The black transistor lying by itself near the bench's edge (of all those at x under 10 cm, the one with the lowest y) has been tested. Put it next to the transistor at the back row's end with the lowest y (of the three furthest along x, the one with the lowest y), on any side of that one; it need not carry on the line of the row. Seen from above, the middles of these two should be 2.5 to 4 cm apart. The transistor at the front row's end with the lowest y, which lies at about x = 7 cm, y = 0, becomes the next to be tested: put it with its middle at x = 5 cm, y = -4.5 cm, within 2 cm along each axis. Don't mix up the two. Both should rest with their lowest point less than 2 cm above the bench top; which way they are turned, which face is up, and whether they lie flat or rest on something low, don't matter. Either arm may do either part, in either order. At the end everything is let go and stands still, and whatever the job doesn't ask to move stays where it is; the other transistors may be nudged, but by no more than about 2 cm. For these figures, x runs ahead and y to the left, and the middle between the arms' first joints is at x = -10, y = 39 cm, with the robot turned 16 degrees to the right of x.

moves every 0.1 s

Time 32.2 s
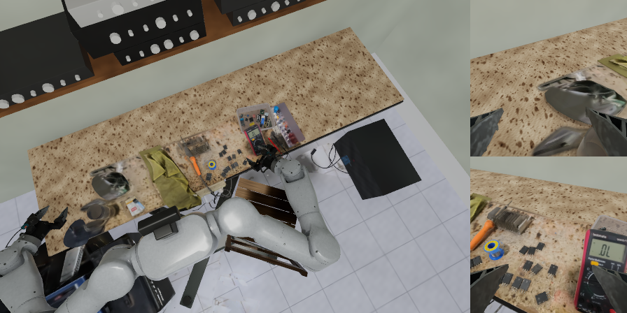C572 R520768342441558556570501572082e565699235 L302765277505557582600501494082e356705178

R499504500501494497460
R498508500502488493460
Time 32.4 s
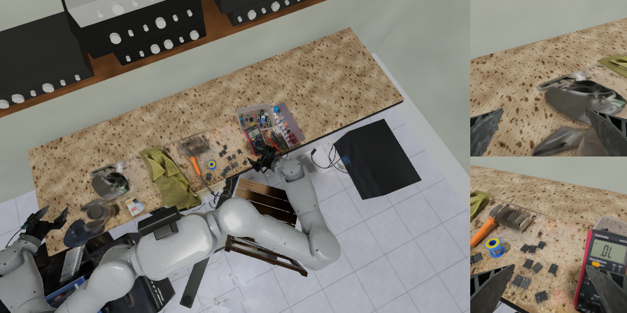C572 R520769341440560553566499575060e566699237 L302765277505557582600501494082e356705178

R497514500502481488464
R496517500503475485483
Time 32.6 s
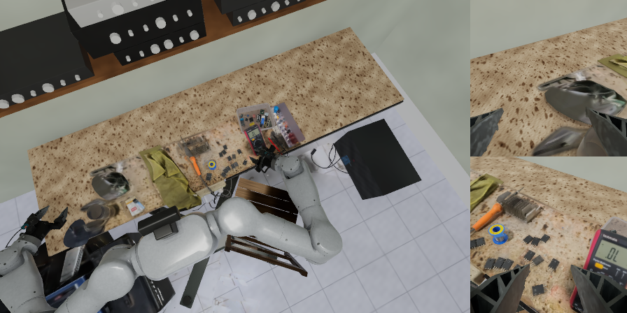C572 R519772341439564546553491584038e568698242 L302765277505557582600501494082e356705178

R495519500504472484494
R494520500504472483500
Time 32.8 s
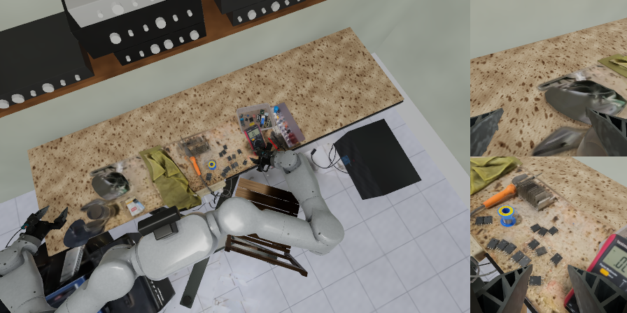C572 R519775341438569538539485591034e569697248 L302765277505557582600501494082e356705178

R494520500503472483500
R494519501503471484500
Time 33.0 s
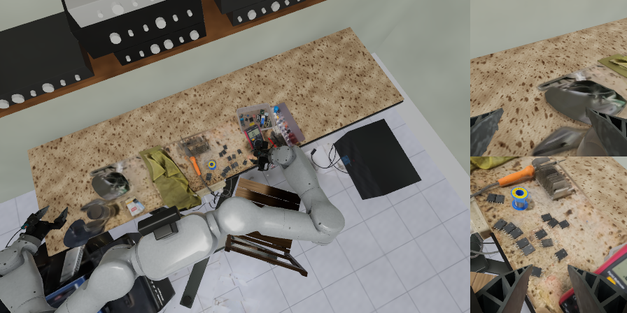C572 R518779340441576528518479596034e571696255 L302765277505557582600501494082e356705178

R494519501503471484500
R494519500504472483500
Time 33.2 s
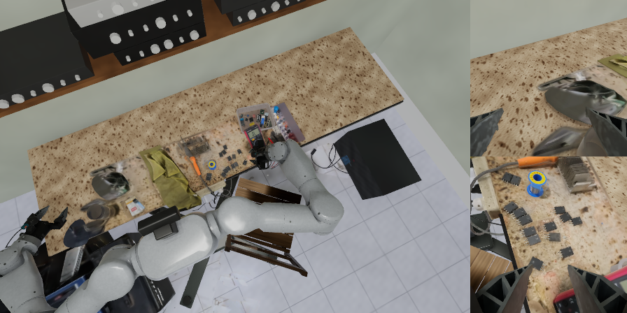C572 R517784341447584516490475596034e571695265 L302765277505557582600501494082e356705178

R494519500504472483500
R493519500503471484500
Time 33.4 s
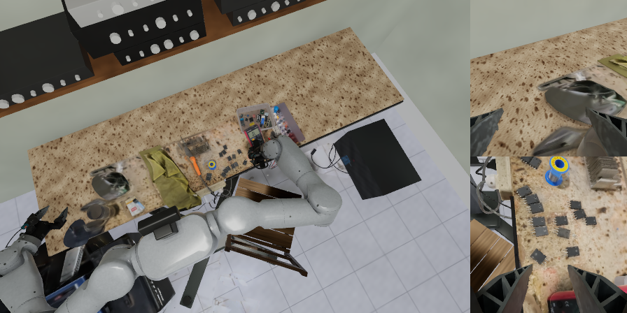C572 R517787340454588511474475593034e571694270 L302765277505557582600501494082e356705178

R493519500503471484500
R493519500503472484500
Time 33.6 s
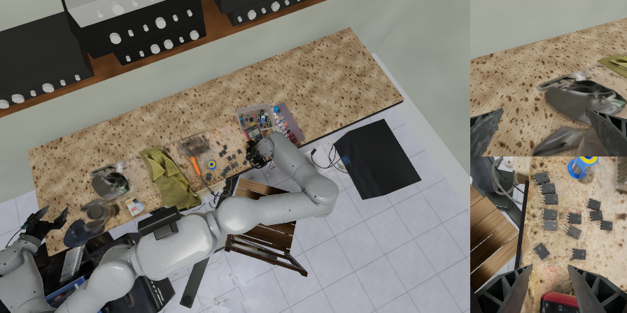C572 R516792341466594503448478583034e569694279 L302765277505557582600501494082e356705178

R493519499503472484500
R492519498503471484500
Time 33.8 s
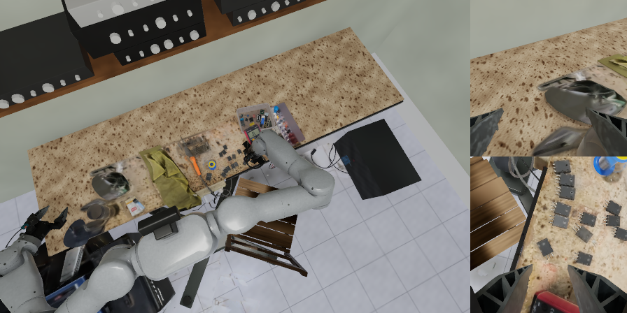C572 R516795341474597501435482574034e568694284 L302765277505557582600501494082e356705178

R492519497503471484500
R492519498503471484500
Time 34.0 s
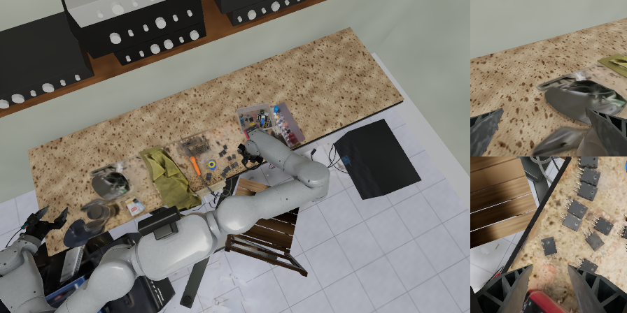C572 R515800341489599500417491555034e565694292 L302765277505557582600501494082e356705178

R493516497502477487500
R493512497501483491500
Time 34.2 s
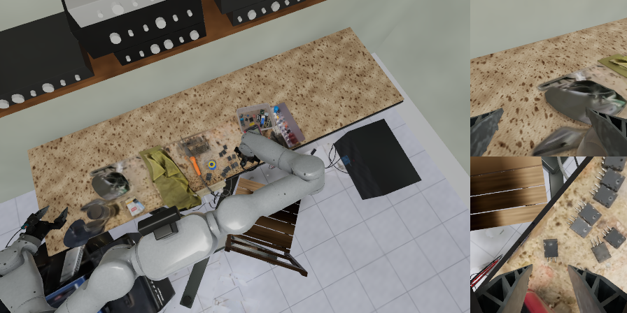C572 R514802341497600500409497541034e562695297 L302765277505557582600501494082e356705178

R496507498500491495500
R497503498499497498500
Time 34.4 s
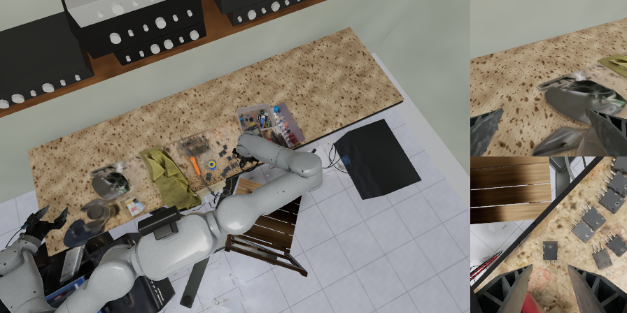C572 R514803341500600500407500537034e561695299 L302765277505557582600501494082e356705178

hold
hold
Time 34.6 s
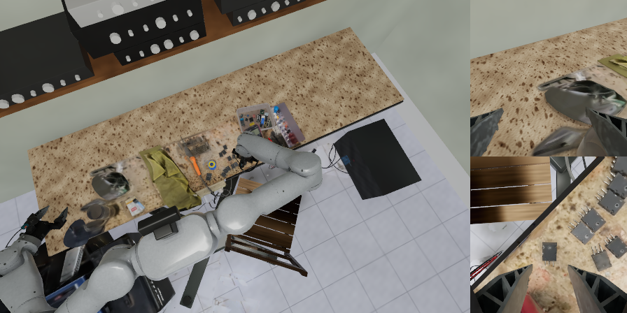C572 R513804341500600500407500536034e561695300 L302765277505557582600501494082e356705178

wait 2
R501507500
R501514500
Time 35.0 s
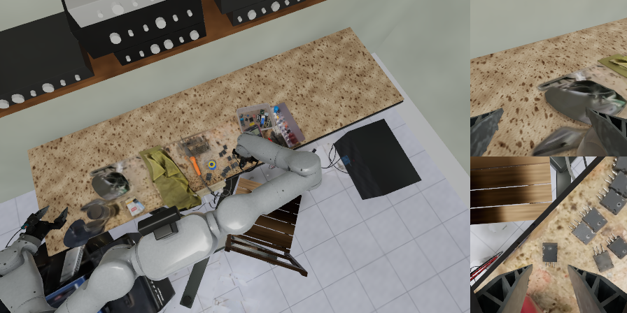C572 R513805341500600500407500537034e560695300 L302765277505557582600501494082e356705178

R500520500
R500522500
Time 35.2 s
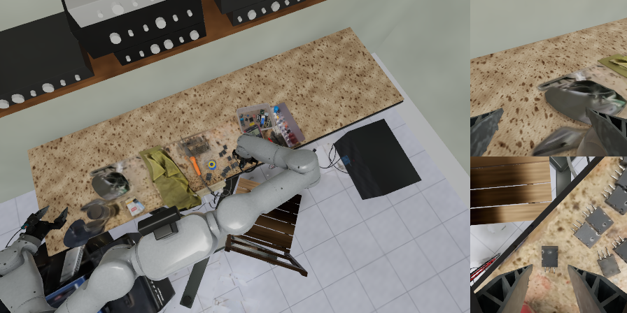C572 R513809341500600500407500537034e559696302 L302765277505557582600501494082e356705178

R500518499
R501513499
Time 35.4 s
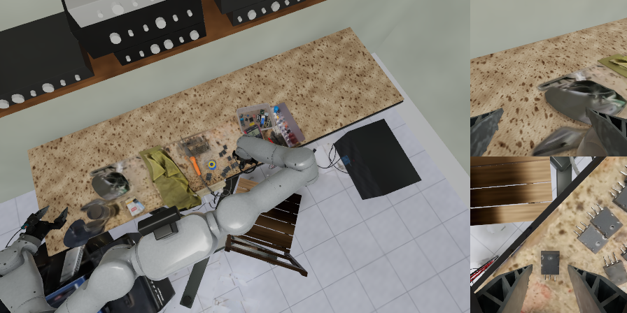C572 R513813341500600500407500537034e557696304 L302765277505557582600501494082e356705178

R500508500
R500505501
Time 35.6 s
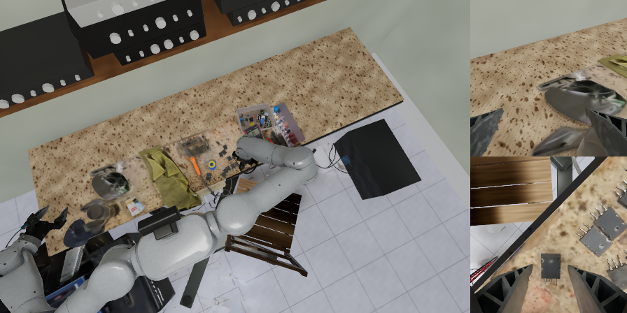C572 R513814340500600500407501537034e557697305 L302765277505557582600501494082e356705178

R500503501
hold
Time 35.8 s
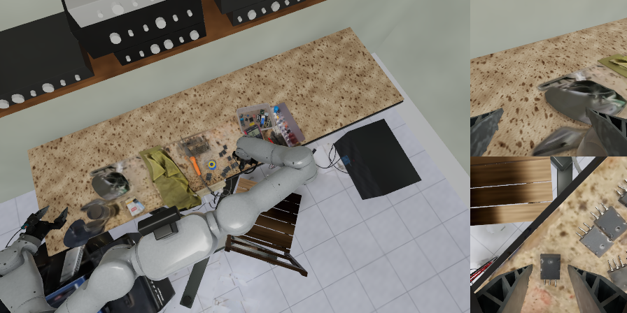C572 R513814341500600499407501537034e557697305 L302765277505557582600501494082e356705178

hold
hold
hold
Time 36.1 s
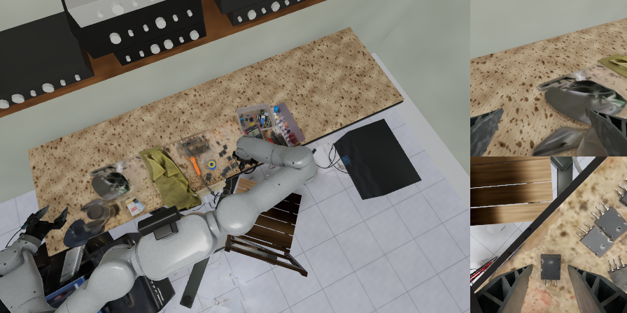C572 R513814341500600500407501537034e557697305 L302765277505557582600501494082e356705178

R500500500501500500476
R500500500500500500476
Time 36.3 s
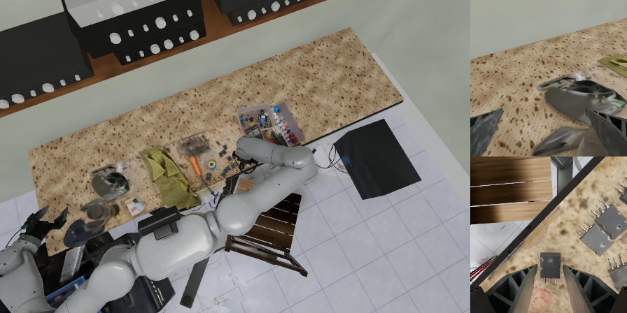C572 R514815341501600500407500537022e557697305 L302765277505557582600501494082e356705178

R499500499500500501485
R500500499500500501493
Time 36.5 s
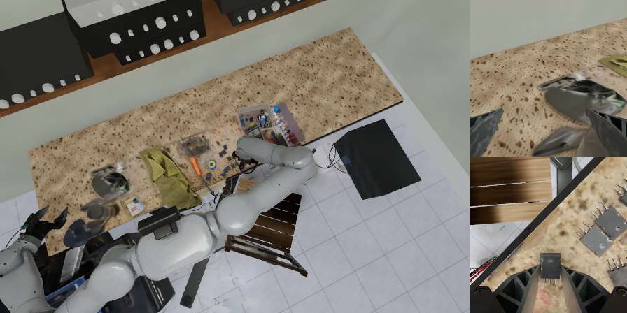C572 R513815341500600500407500537018e557697305 L302765277505557582600501494082e356705178

R500500499500500500493
R500500499500500500493
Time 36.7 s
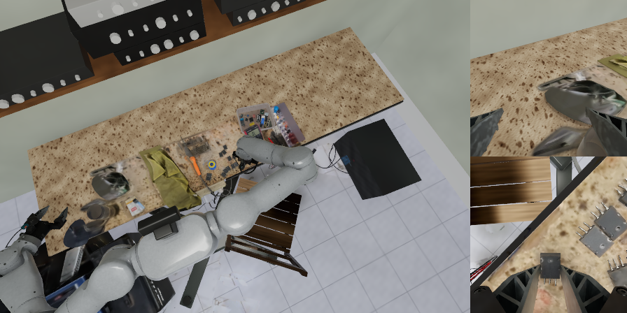C572 R513814341500600500407500537018e557697305 L302765277505557582600501494082e356705178

R498494501
R497488503
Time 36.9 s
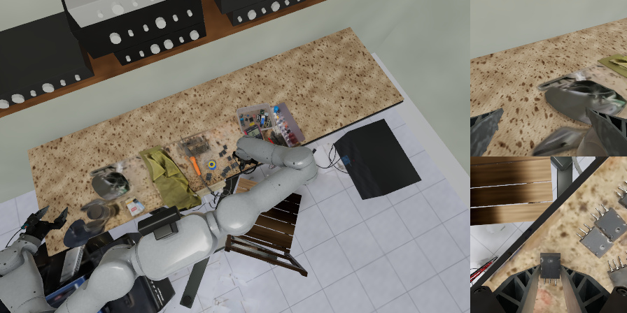C572 R513814340500600500407500537018e557697305 L302765277505557582600501494082e356705178

R496483505
R495483505
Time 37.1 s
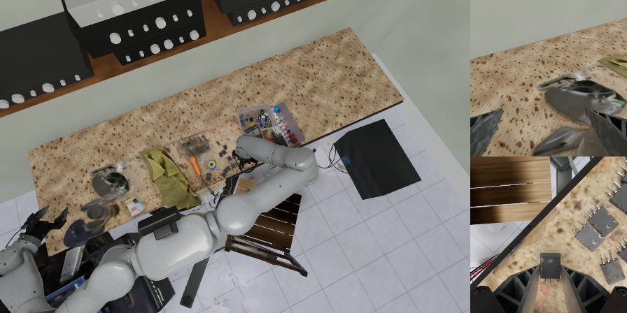C572 R513810341500600500407500537018e558696304 L302765277505557582600501494082e356705178

R496489503
R498496502
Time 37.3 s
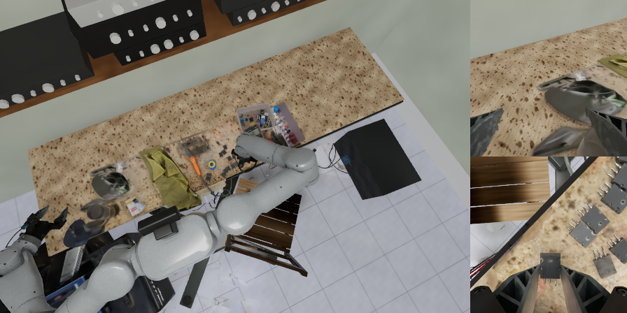C572 R512809342500600500407500537018e558696303 L302765277505557582600501494082e356705178

hold
hold
R495499507500505500490
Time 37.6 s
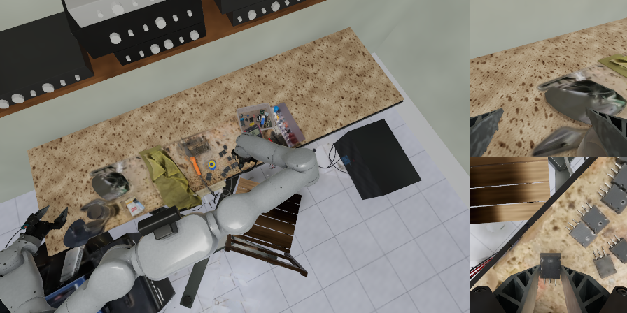C572 R512809342500600500407500537018e558696303 L302765277505557582600501494082e356705178

R490499512500511500490
R480498526501519500490
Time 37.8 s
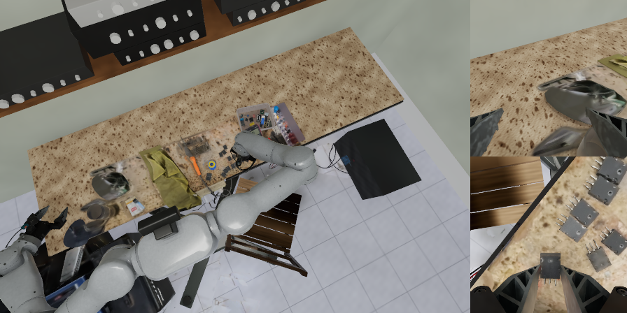C572 R510809345500600500412500548018e556696306 L302765277505557582600501494082e356705178

R473498534500526500490
R468498540501530500490
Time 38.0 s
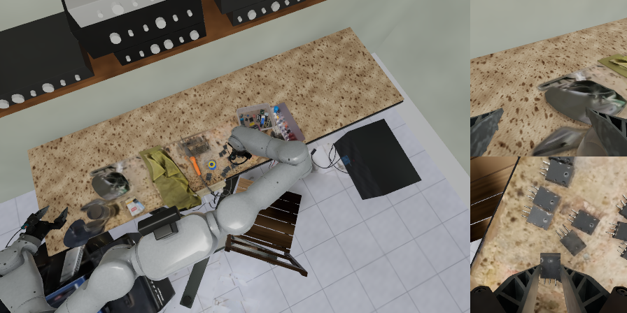C572 R504808351499600500425500566018e551697312 L302765277505557582600501494082e356705178

R466499541501532499490
R472503533500525499490
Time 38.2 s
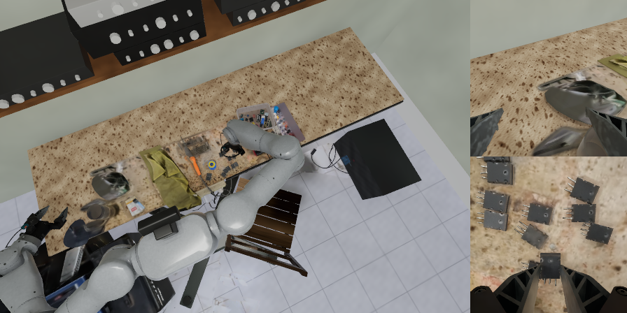C572 R500808357500600500438500579018e547698316 L302765277505557582600501494082e356705178

R477506526500518500490
R487510515500511500490
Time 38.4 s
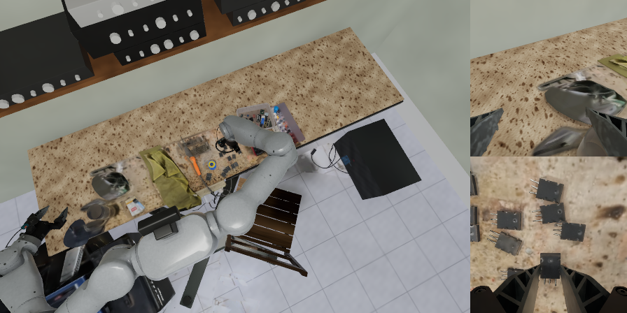C572 R495809363500600500451500587018e541700320 L302765277505557582600501494082e356705178

R491511510501504500490
R496511504
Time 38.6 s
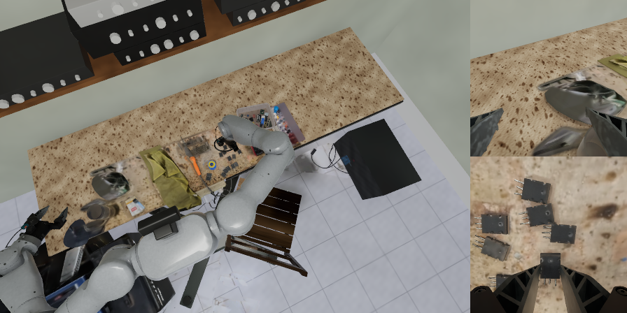C572 R493811365500600500452500588018e539701322 L302765277505557582600501494082e356705178

R497510502
R498508500
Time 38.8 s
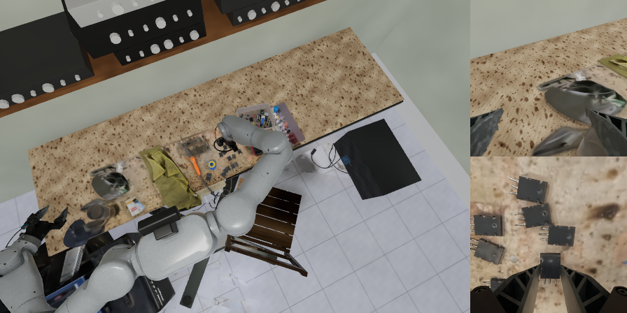C572 R493813365500600501453499588018e538702322 L302765277505557582600501494082e356705178

R499506500
R499503500
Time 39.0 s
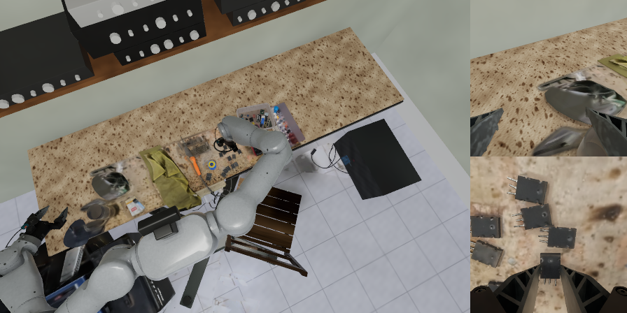C572 R493814365500600500452500588018e537702322 L302765277505557582600501494082e356705178

hold
hold
hold
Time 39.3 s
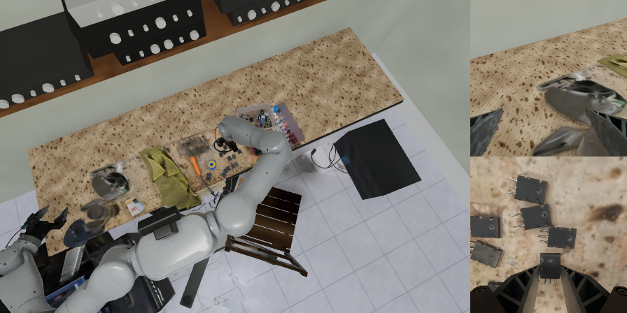C572 R493814365500600500452500588018e537703322 L302765277505557582600501494082e356705178

R499501500500500500514
R500501500500500500511
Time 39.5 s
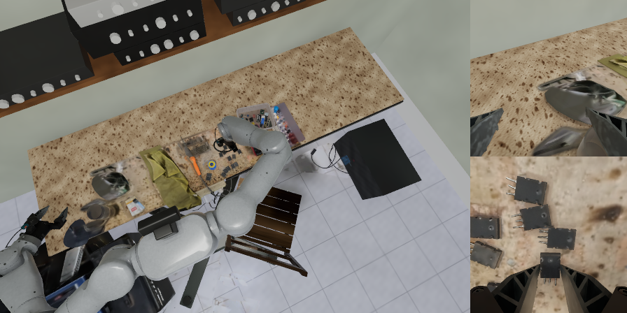C572 R493814365500600500452500588023e537703323 L302765277505557582600501494082e356705178

R500500500500500500508
hold
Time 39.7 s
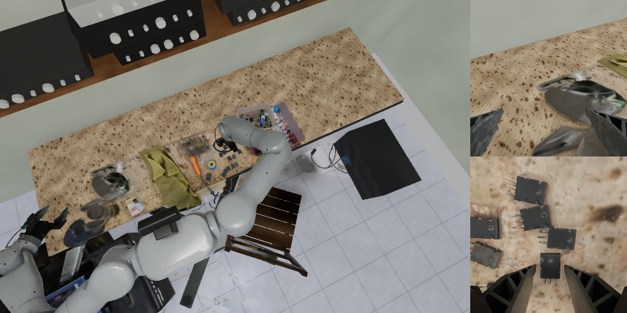C572 R493814365500600500452500588027e537703323 L302765277505557582600501494082e356705178

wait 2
R500493500
R500487500
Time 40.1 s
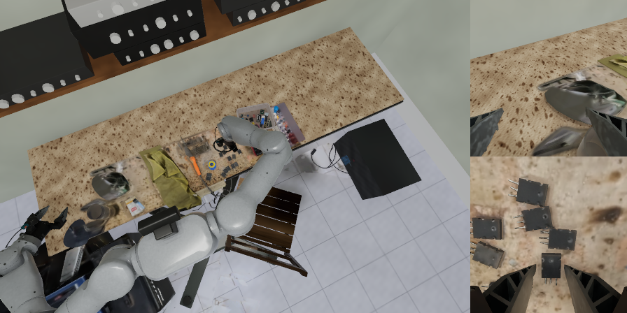C572 R493813365500600500452500588027e538702322 L302765277505557582600501494082e356705178

R505479491
R509475481
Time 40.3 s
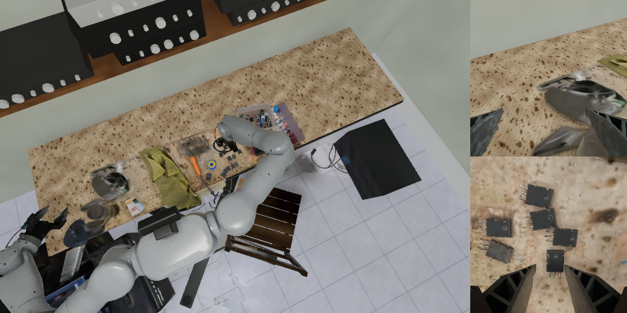C572 R493809362500600500452500588027e541700320 L302765277505557582600501494082e356705178

R515484466
R519495457
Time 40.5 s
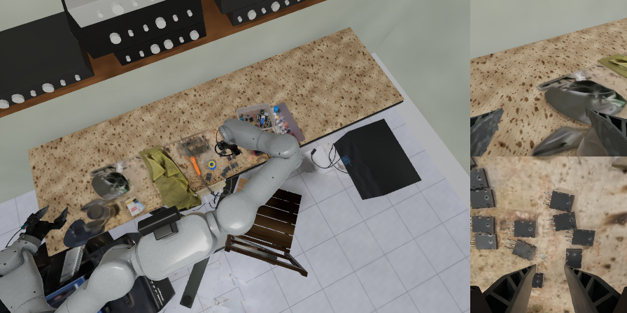C572 R496806355500600501452499588027e547698316 L302765277505557582600501494082e356705178

R521501455
R519501459
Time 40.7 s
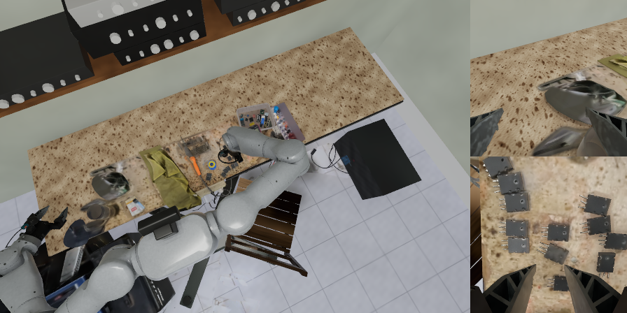C572 R500807347500600501452499588027e552697311 L302765277505557582600501494082e356705178

R513501470
R510501479
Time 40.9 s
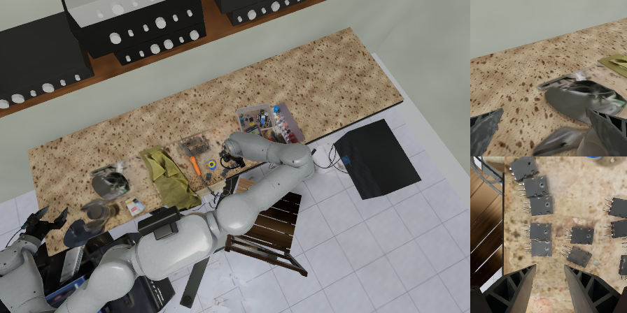C572 R502807341500600500452500588027e555697308 L302765277505557582600501494082e356705178

R505500491
R503500497
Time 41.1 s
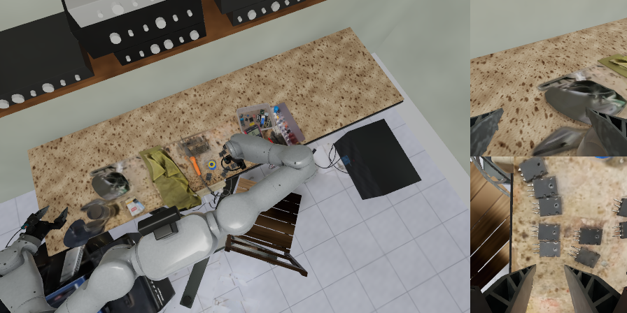C572 R503807340500600500452500588027e556696306 L302765277505557582600501494082e356705178

hold
hold
R501505500500501500506
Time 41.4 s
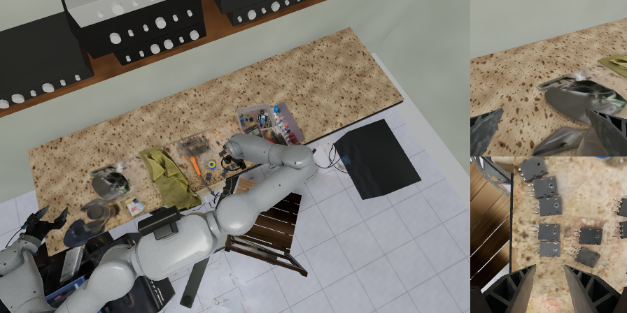C572 R503807340500600500452500588027e556696306 L302765277505557582600501494082e356705178

R501511500500500500506
R501515499
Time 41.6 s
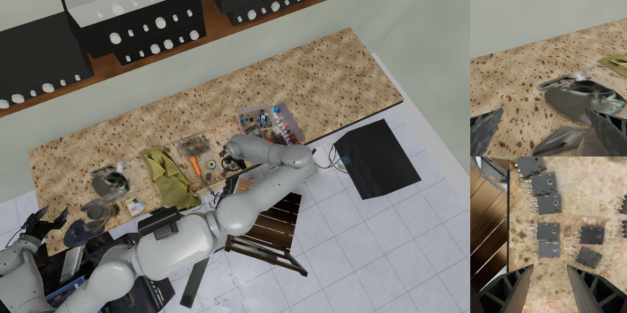C572 R503809340499600501453499588033e555697307 L302765277505557582600501494082e356705178

R500515499
R500512499
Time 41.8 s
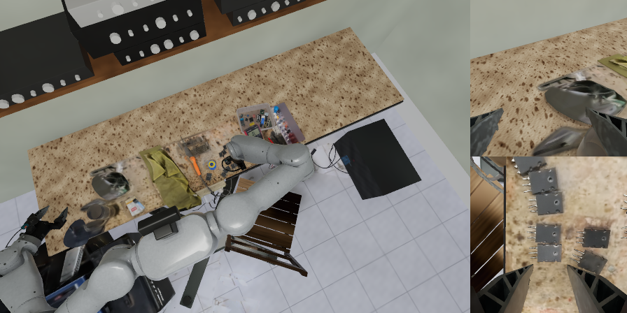C572 R503812340499600501453499588033e554698308 L302765277505557582600501494082e356705178

R500509499
R499507499
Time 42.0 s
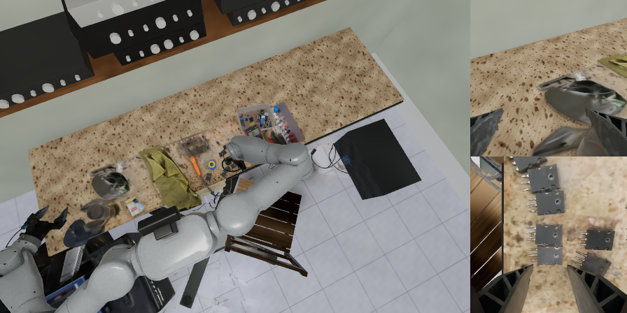C572 R503814340500600500453499588033e553698309 L302765277505557582600501494082e356705178

R499505499
R500503499
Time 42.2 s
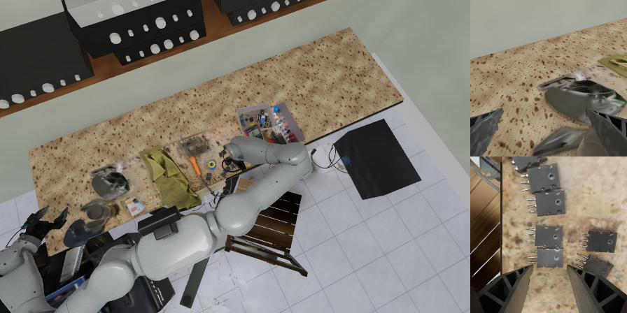C572 R503814340500600500453500588033e553699310 L302765277505557582600501494082e356705178

hold
hold
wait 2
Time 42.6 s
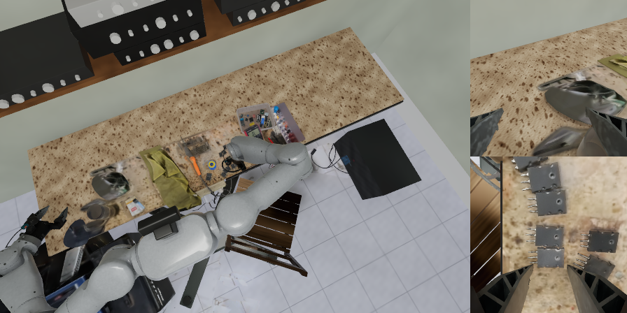C572 R503815340500600500452500588033e553699310 L302765277505557582600501494082e356705178

R499500500500500500483
R499500500500500500483
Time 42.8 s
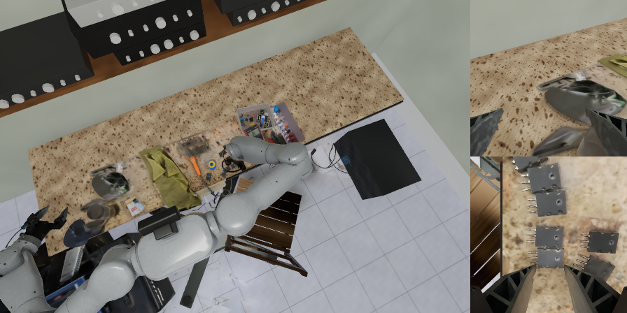C572 R503815340500600500452500588026e553699310 L302765277505557582600501494082e356705178

R500500500500500500489
R500500500500500500492
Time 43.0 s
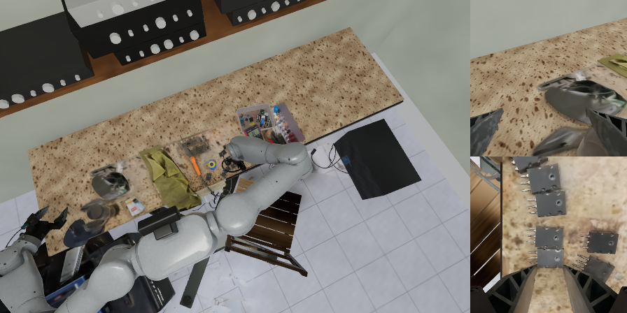C572 R503815340500600500452500588025e553699310 L302765277505557582600501494082e356705178

R500500500500500499492
R500500500500500499492
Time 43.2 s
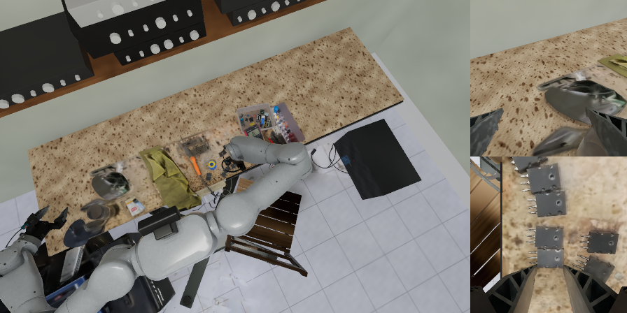C572 R503815340500600500452500588025e553699310 L302765277505557582600501494082e356705178

R501495500
R503491501
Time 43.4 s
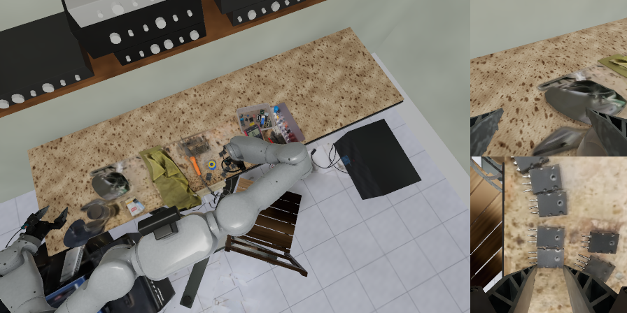C572 R503814339501600500452501588025e553698309 L302765277505557582600501494082e356705178

R504488502
R503487502
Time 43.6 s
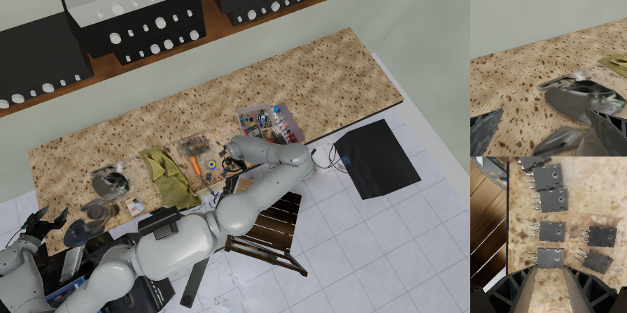C572 R504812339501600500452501588025e554698308 L302765277505557582600501494082e356705178

R501492502
R500496502
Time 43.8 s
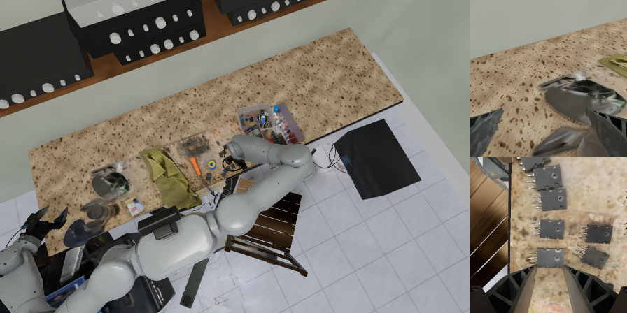C572 R504810340501600500452500588025e555697308 L302765277505557582600501494082e356705178

hold
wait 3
R508499503
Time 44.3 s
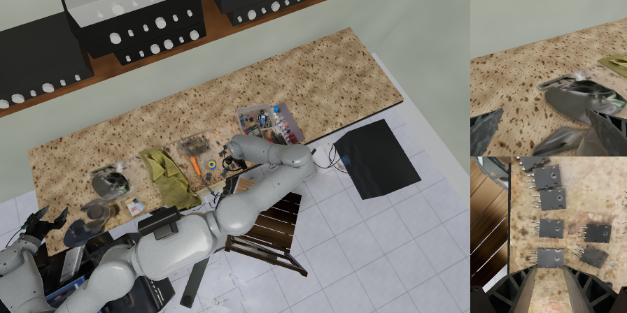C572 R504810340500600500452500588025e555697307 L302765277505557582600501494082e356705178

R516500505
R525503507
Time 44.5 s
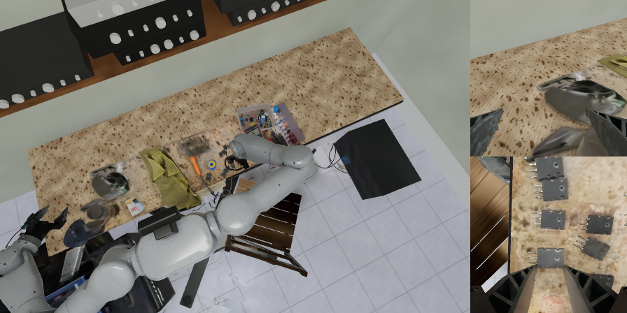C572 R507810341500600500452500588025e556697306 L302765277505557582600501494082e356705178

R529506508
R522508506
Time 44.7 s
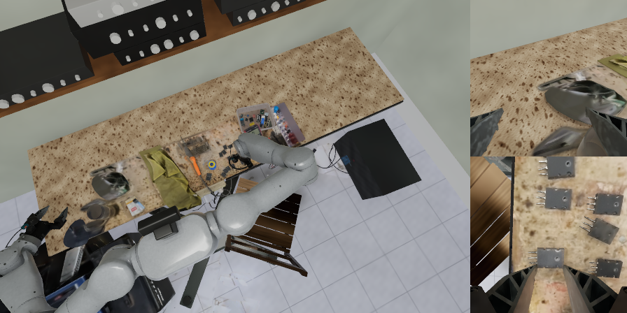C572 R512811342500600500452500587025e557697304 L302765277505557582600501494082e356705178

R514510503
R506509500
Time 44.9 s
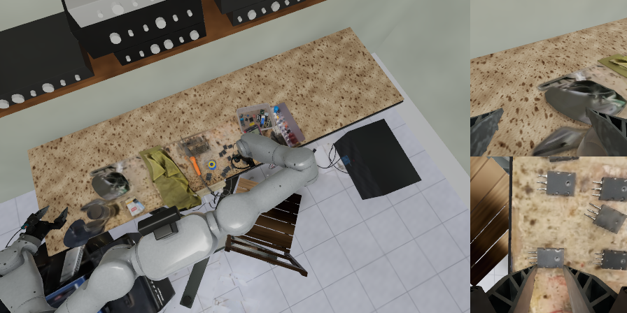C572 R515813343500600500452500588025e557697304 L302765277505557582600501494082e356705178

R502508499
R499504499
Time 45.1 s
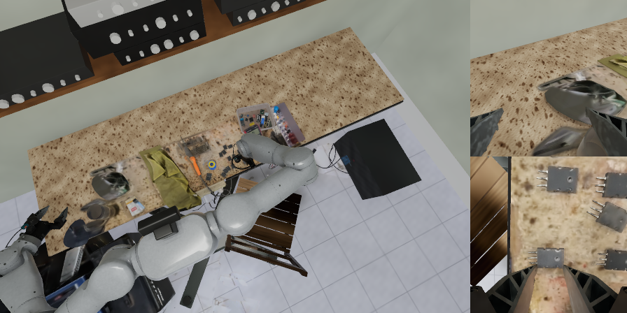C572 R515814343500600500452500588025e557697305 L302765277505557582600501494082e356705178

R500502499
hold
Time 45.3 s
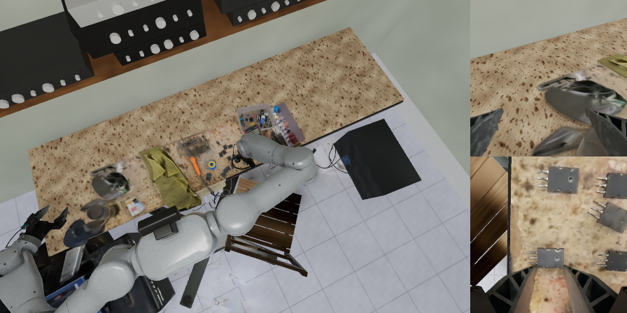C572 R515814343500600500452500588025e557697305 L302765277505557582600501494082e356705178

hold
R500501499500500500515
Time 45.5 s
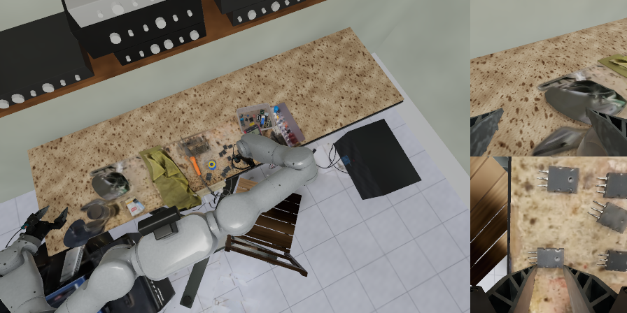C572 R515814343500600500452500588026e557697305 L302765277505557582600501494082e356705178

R500501499500500500515
R500501499500500500511
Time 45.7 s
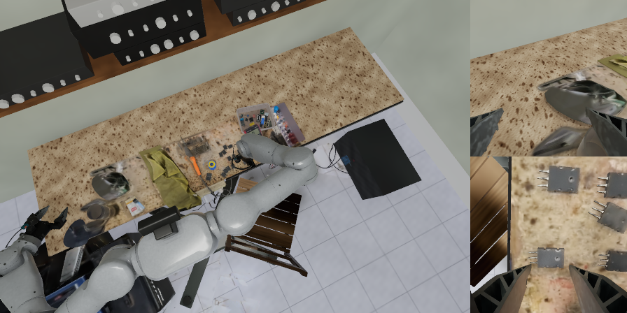C572 R515814343500600500452500588038e557697305 L302765277505557582600501494082e356705178

hold
hold
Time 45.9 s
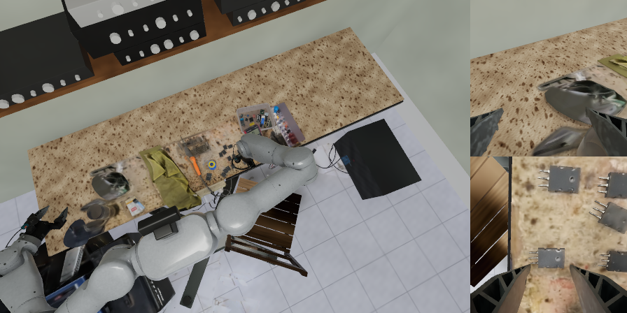C572 R515814343500600500452500588038e557697305 L302765277505557582600501494082e356705178

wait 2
R500495500
R500489500
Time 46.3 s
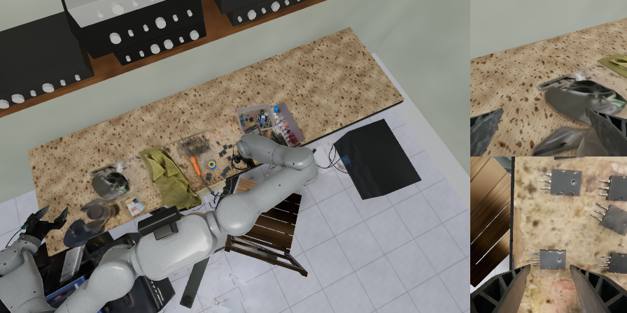C572 R515814342500600500452501588038e557697304 L302765277505557582600501494082e356705178

R500477502
R500469503
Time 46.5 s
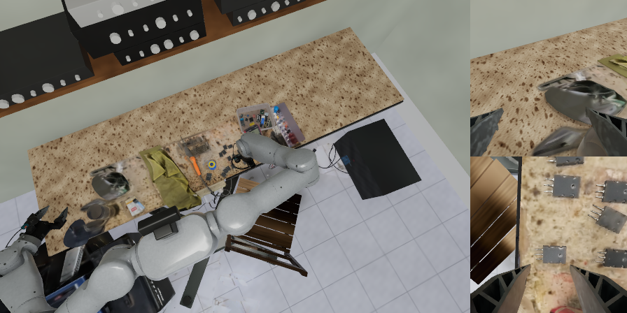C572 R515811342501600499452501588038e558696303 L302765277505557582600501494082e356705178

R500465504
R501465504
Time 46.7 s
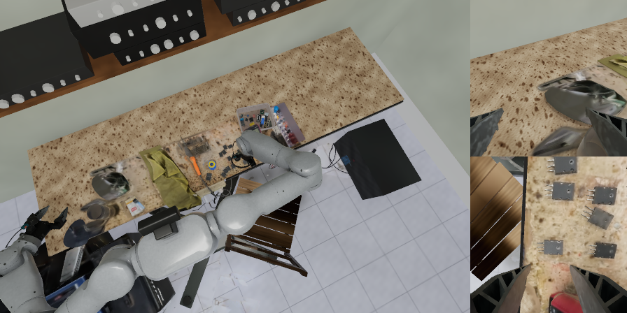C572 R515802342501600499452501588038e561695299 L302765277505557582600501494082e356705178

R500473504
R500481504
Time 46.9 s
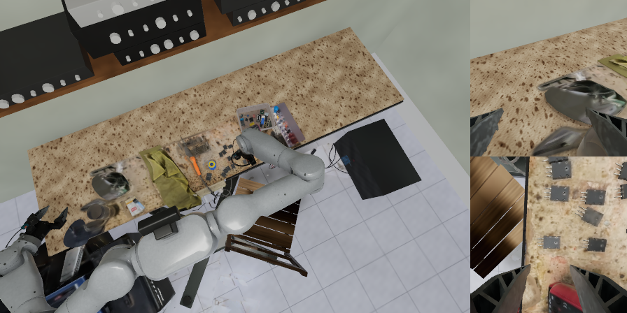C572 R515798342500600500452501588038e563694296 L302765277505557582600501494082e356705178

R501490502
R501496502
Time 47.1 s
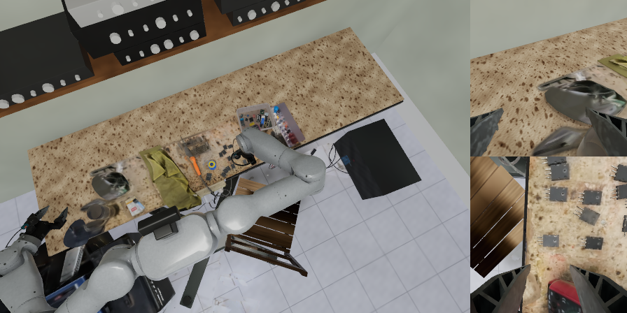C572 R515796343500600500452500588038e563694296 L302765277505557582600501494082e356705178

R501499501
R501499501
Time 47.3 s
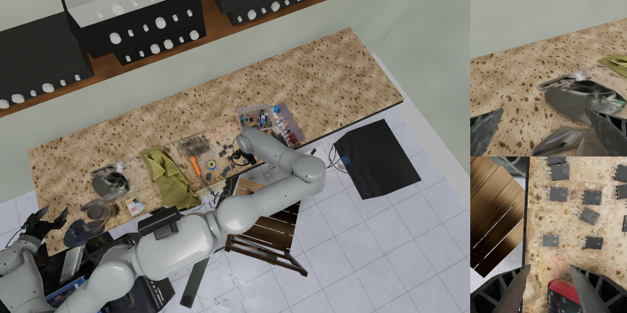C572 R515796343500600500452500588038e563694296 L302765277505557582600501494082e356705178

R501499501
R501499501
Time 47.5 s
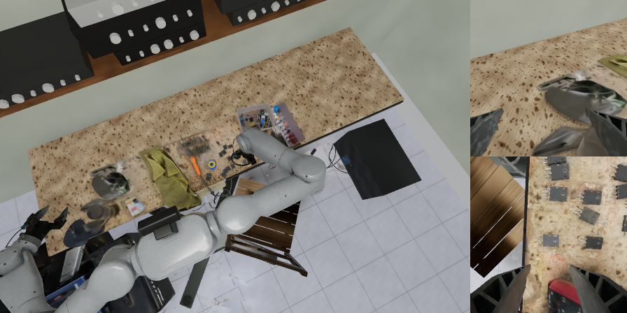C572 R515796343500600500452500588038e563694295 L302765277505557582600501494082e356705178

hold
hold
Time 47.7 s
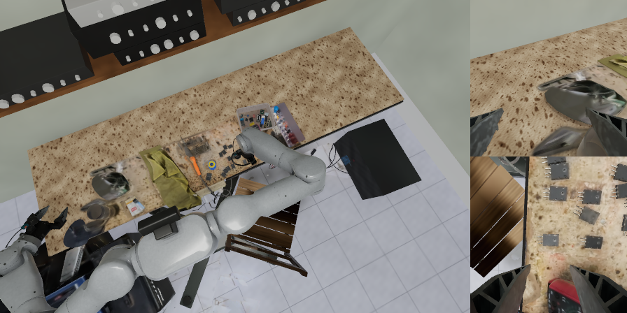C572 R515796343500600500452500588038e563694295 L302765277505557582600501494082e356705178

hold
hold
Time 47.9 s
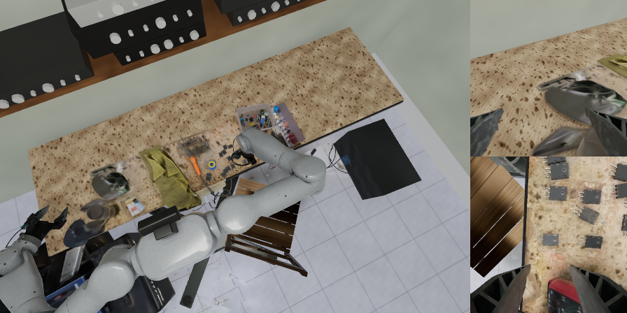C572 R515796343500600500452500588038e563694295 L302765277505557582600501494082e356705178

hold
hold
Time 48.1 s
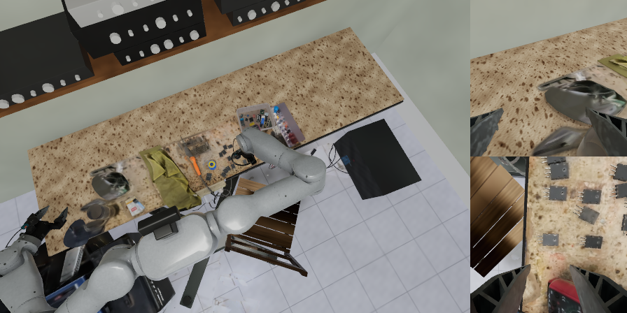C572 R515796343500600500452500588038e563694295 L302765277505557582600501494082e356705178

hold
hold
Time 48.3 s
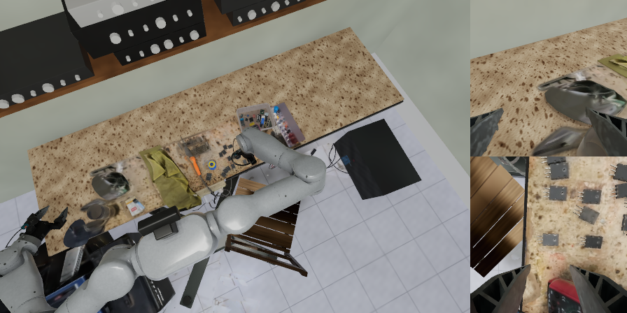C572 R515796343500600500452500588038e563694295 L302765277505557582600501494082e356705178

done
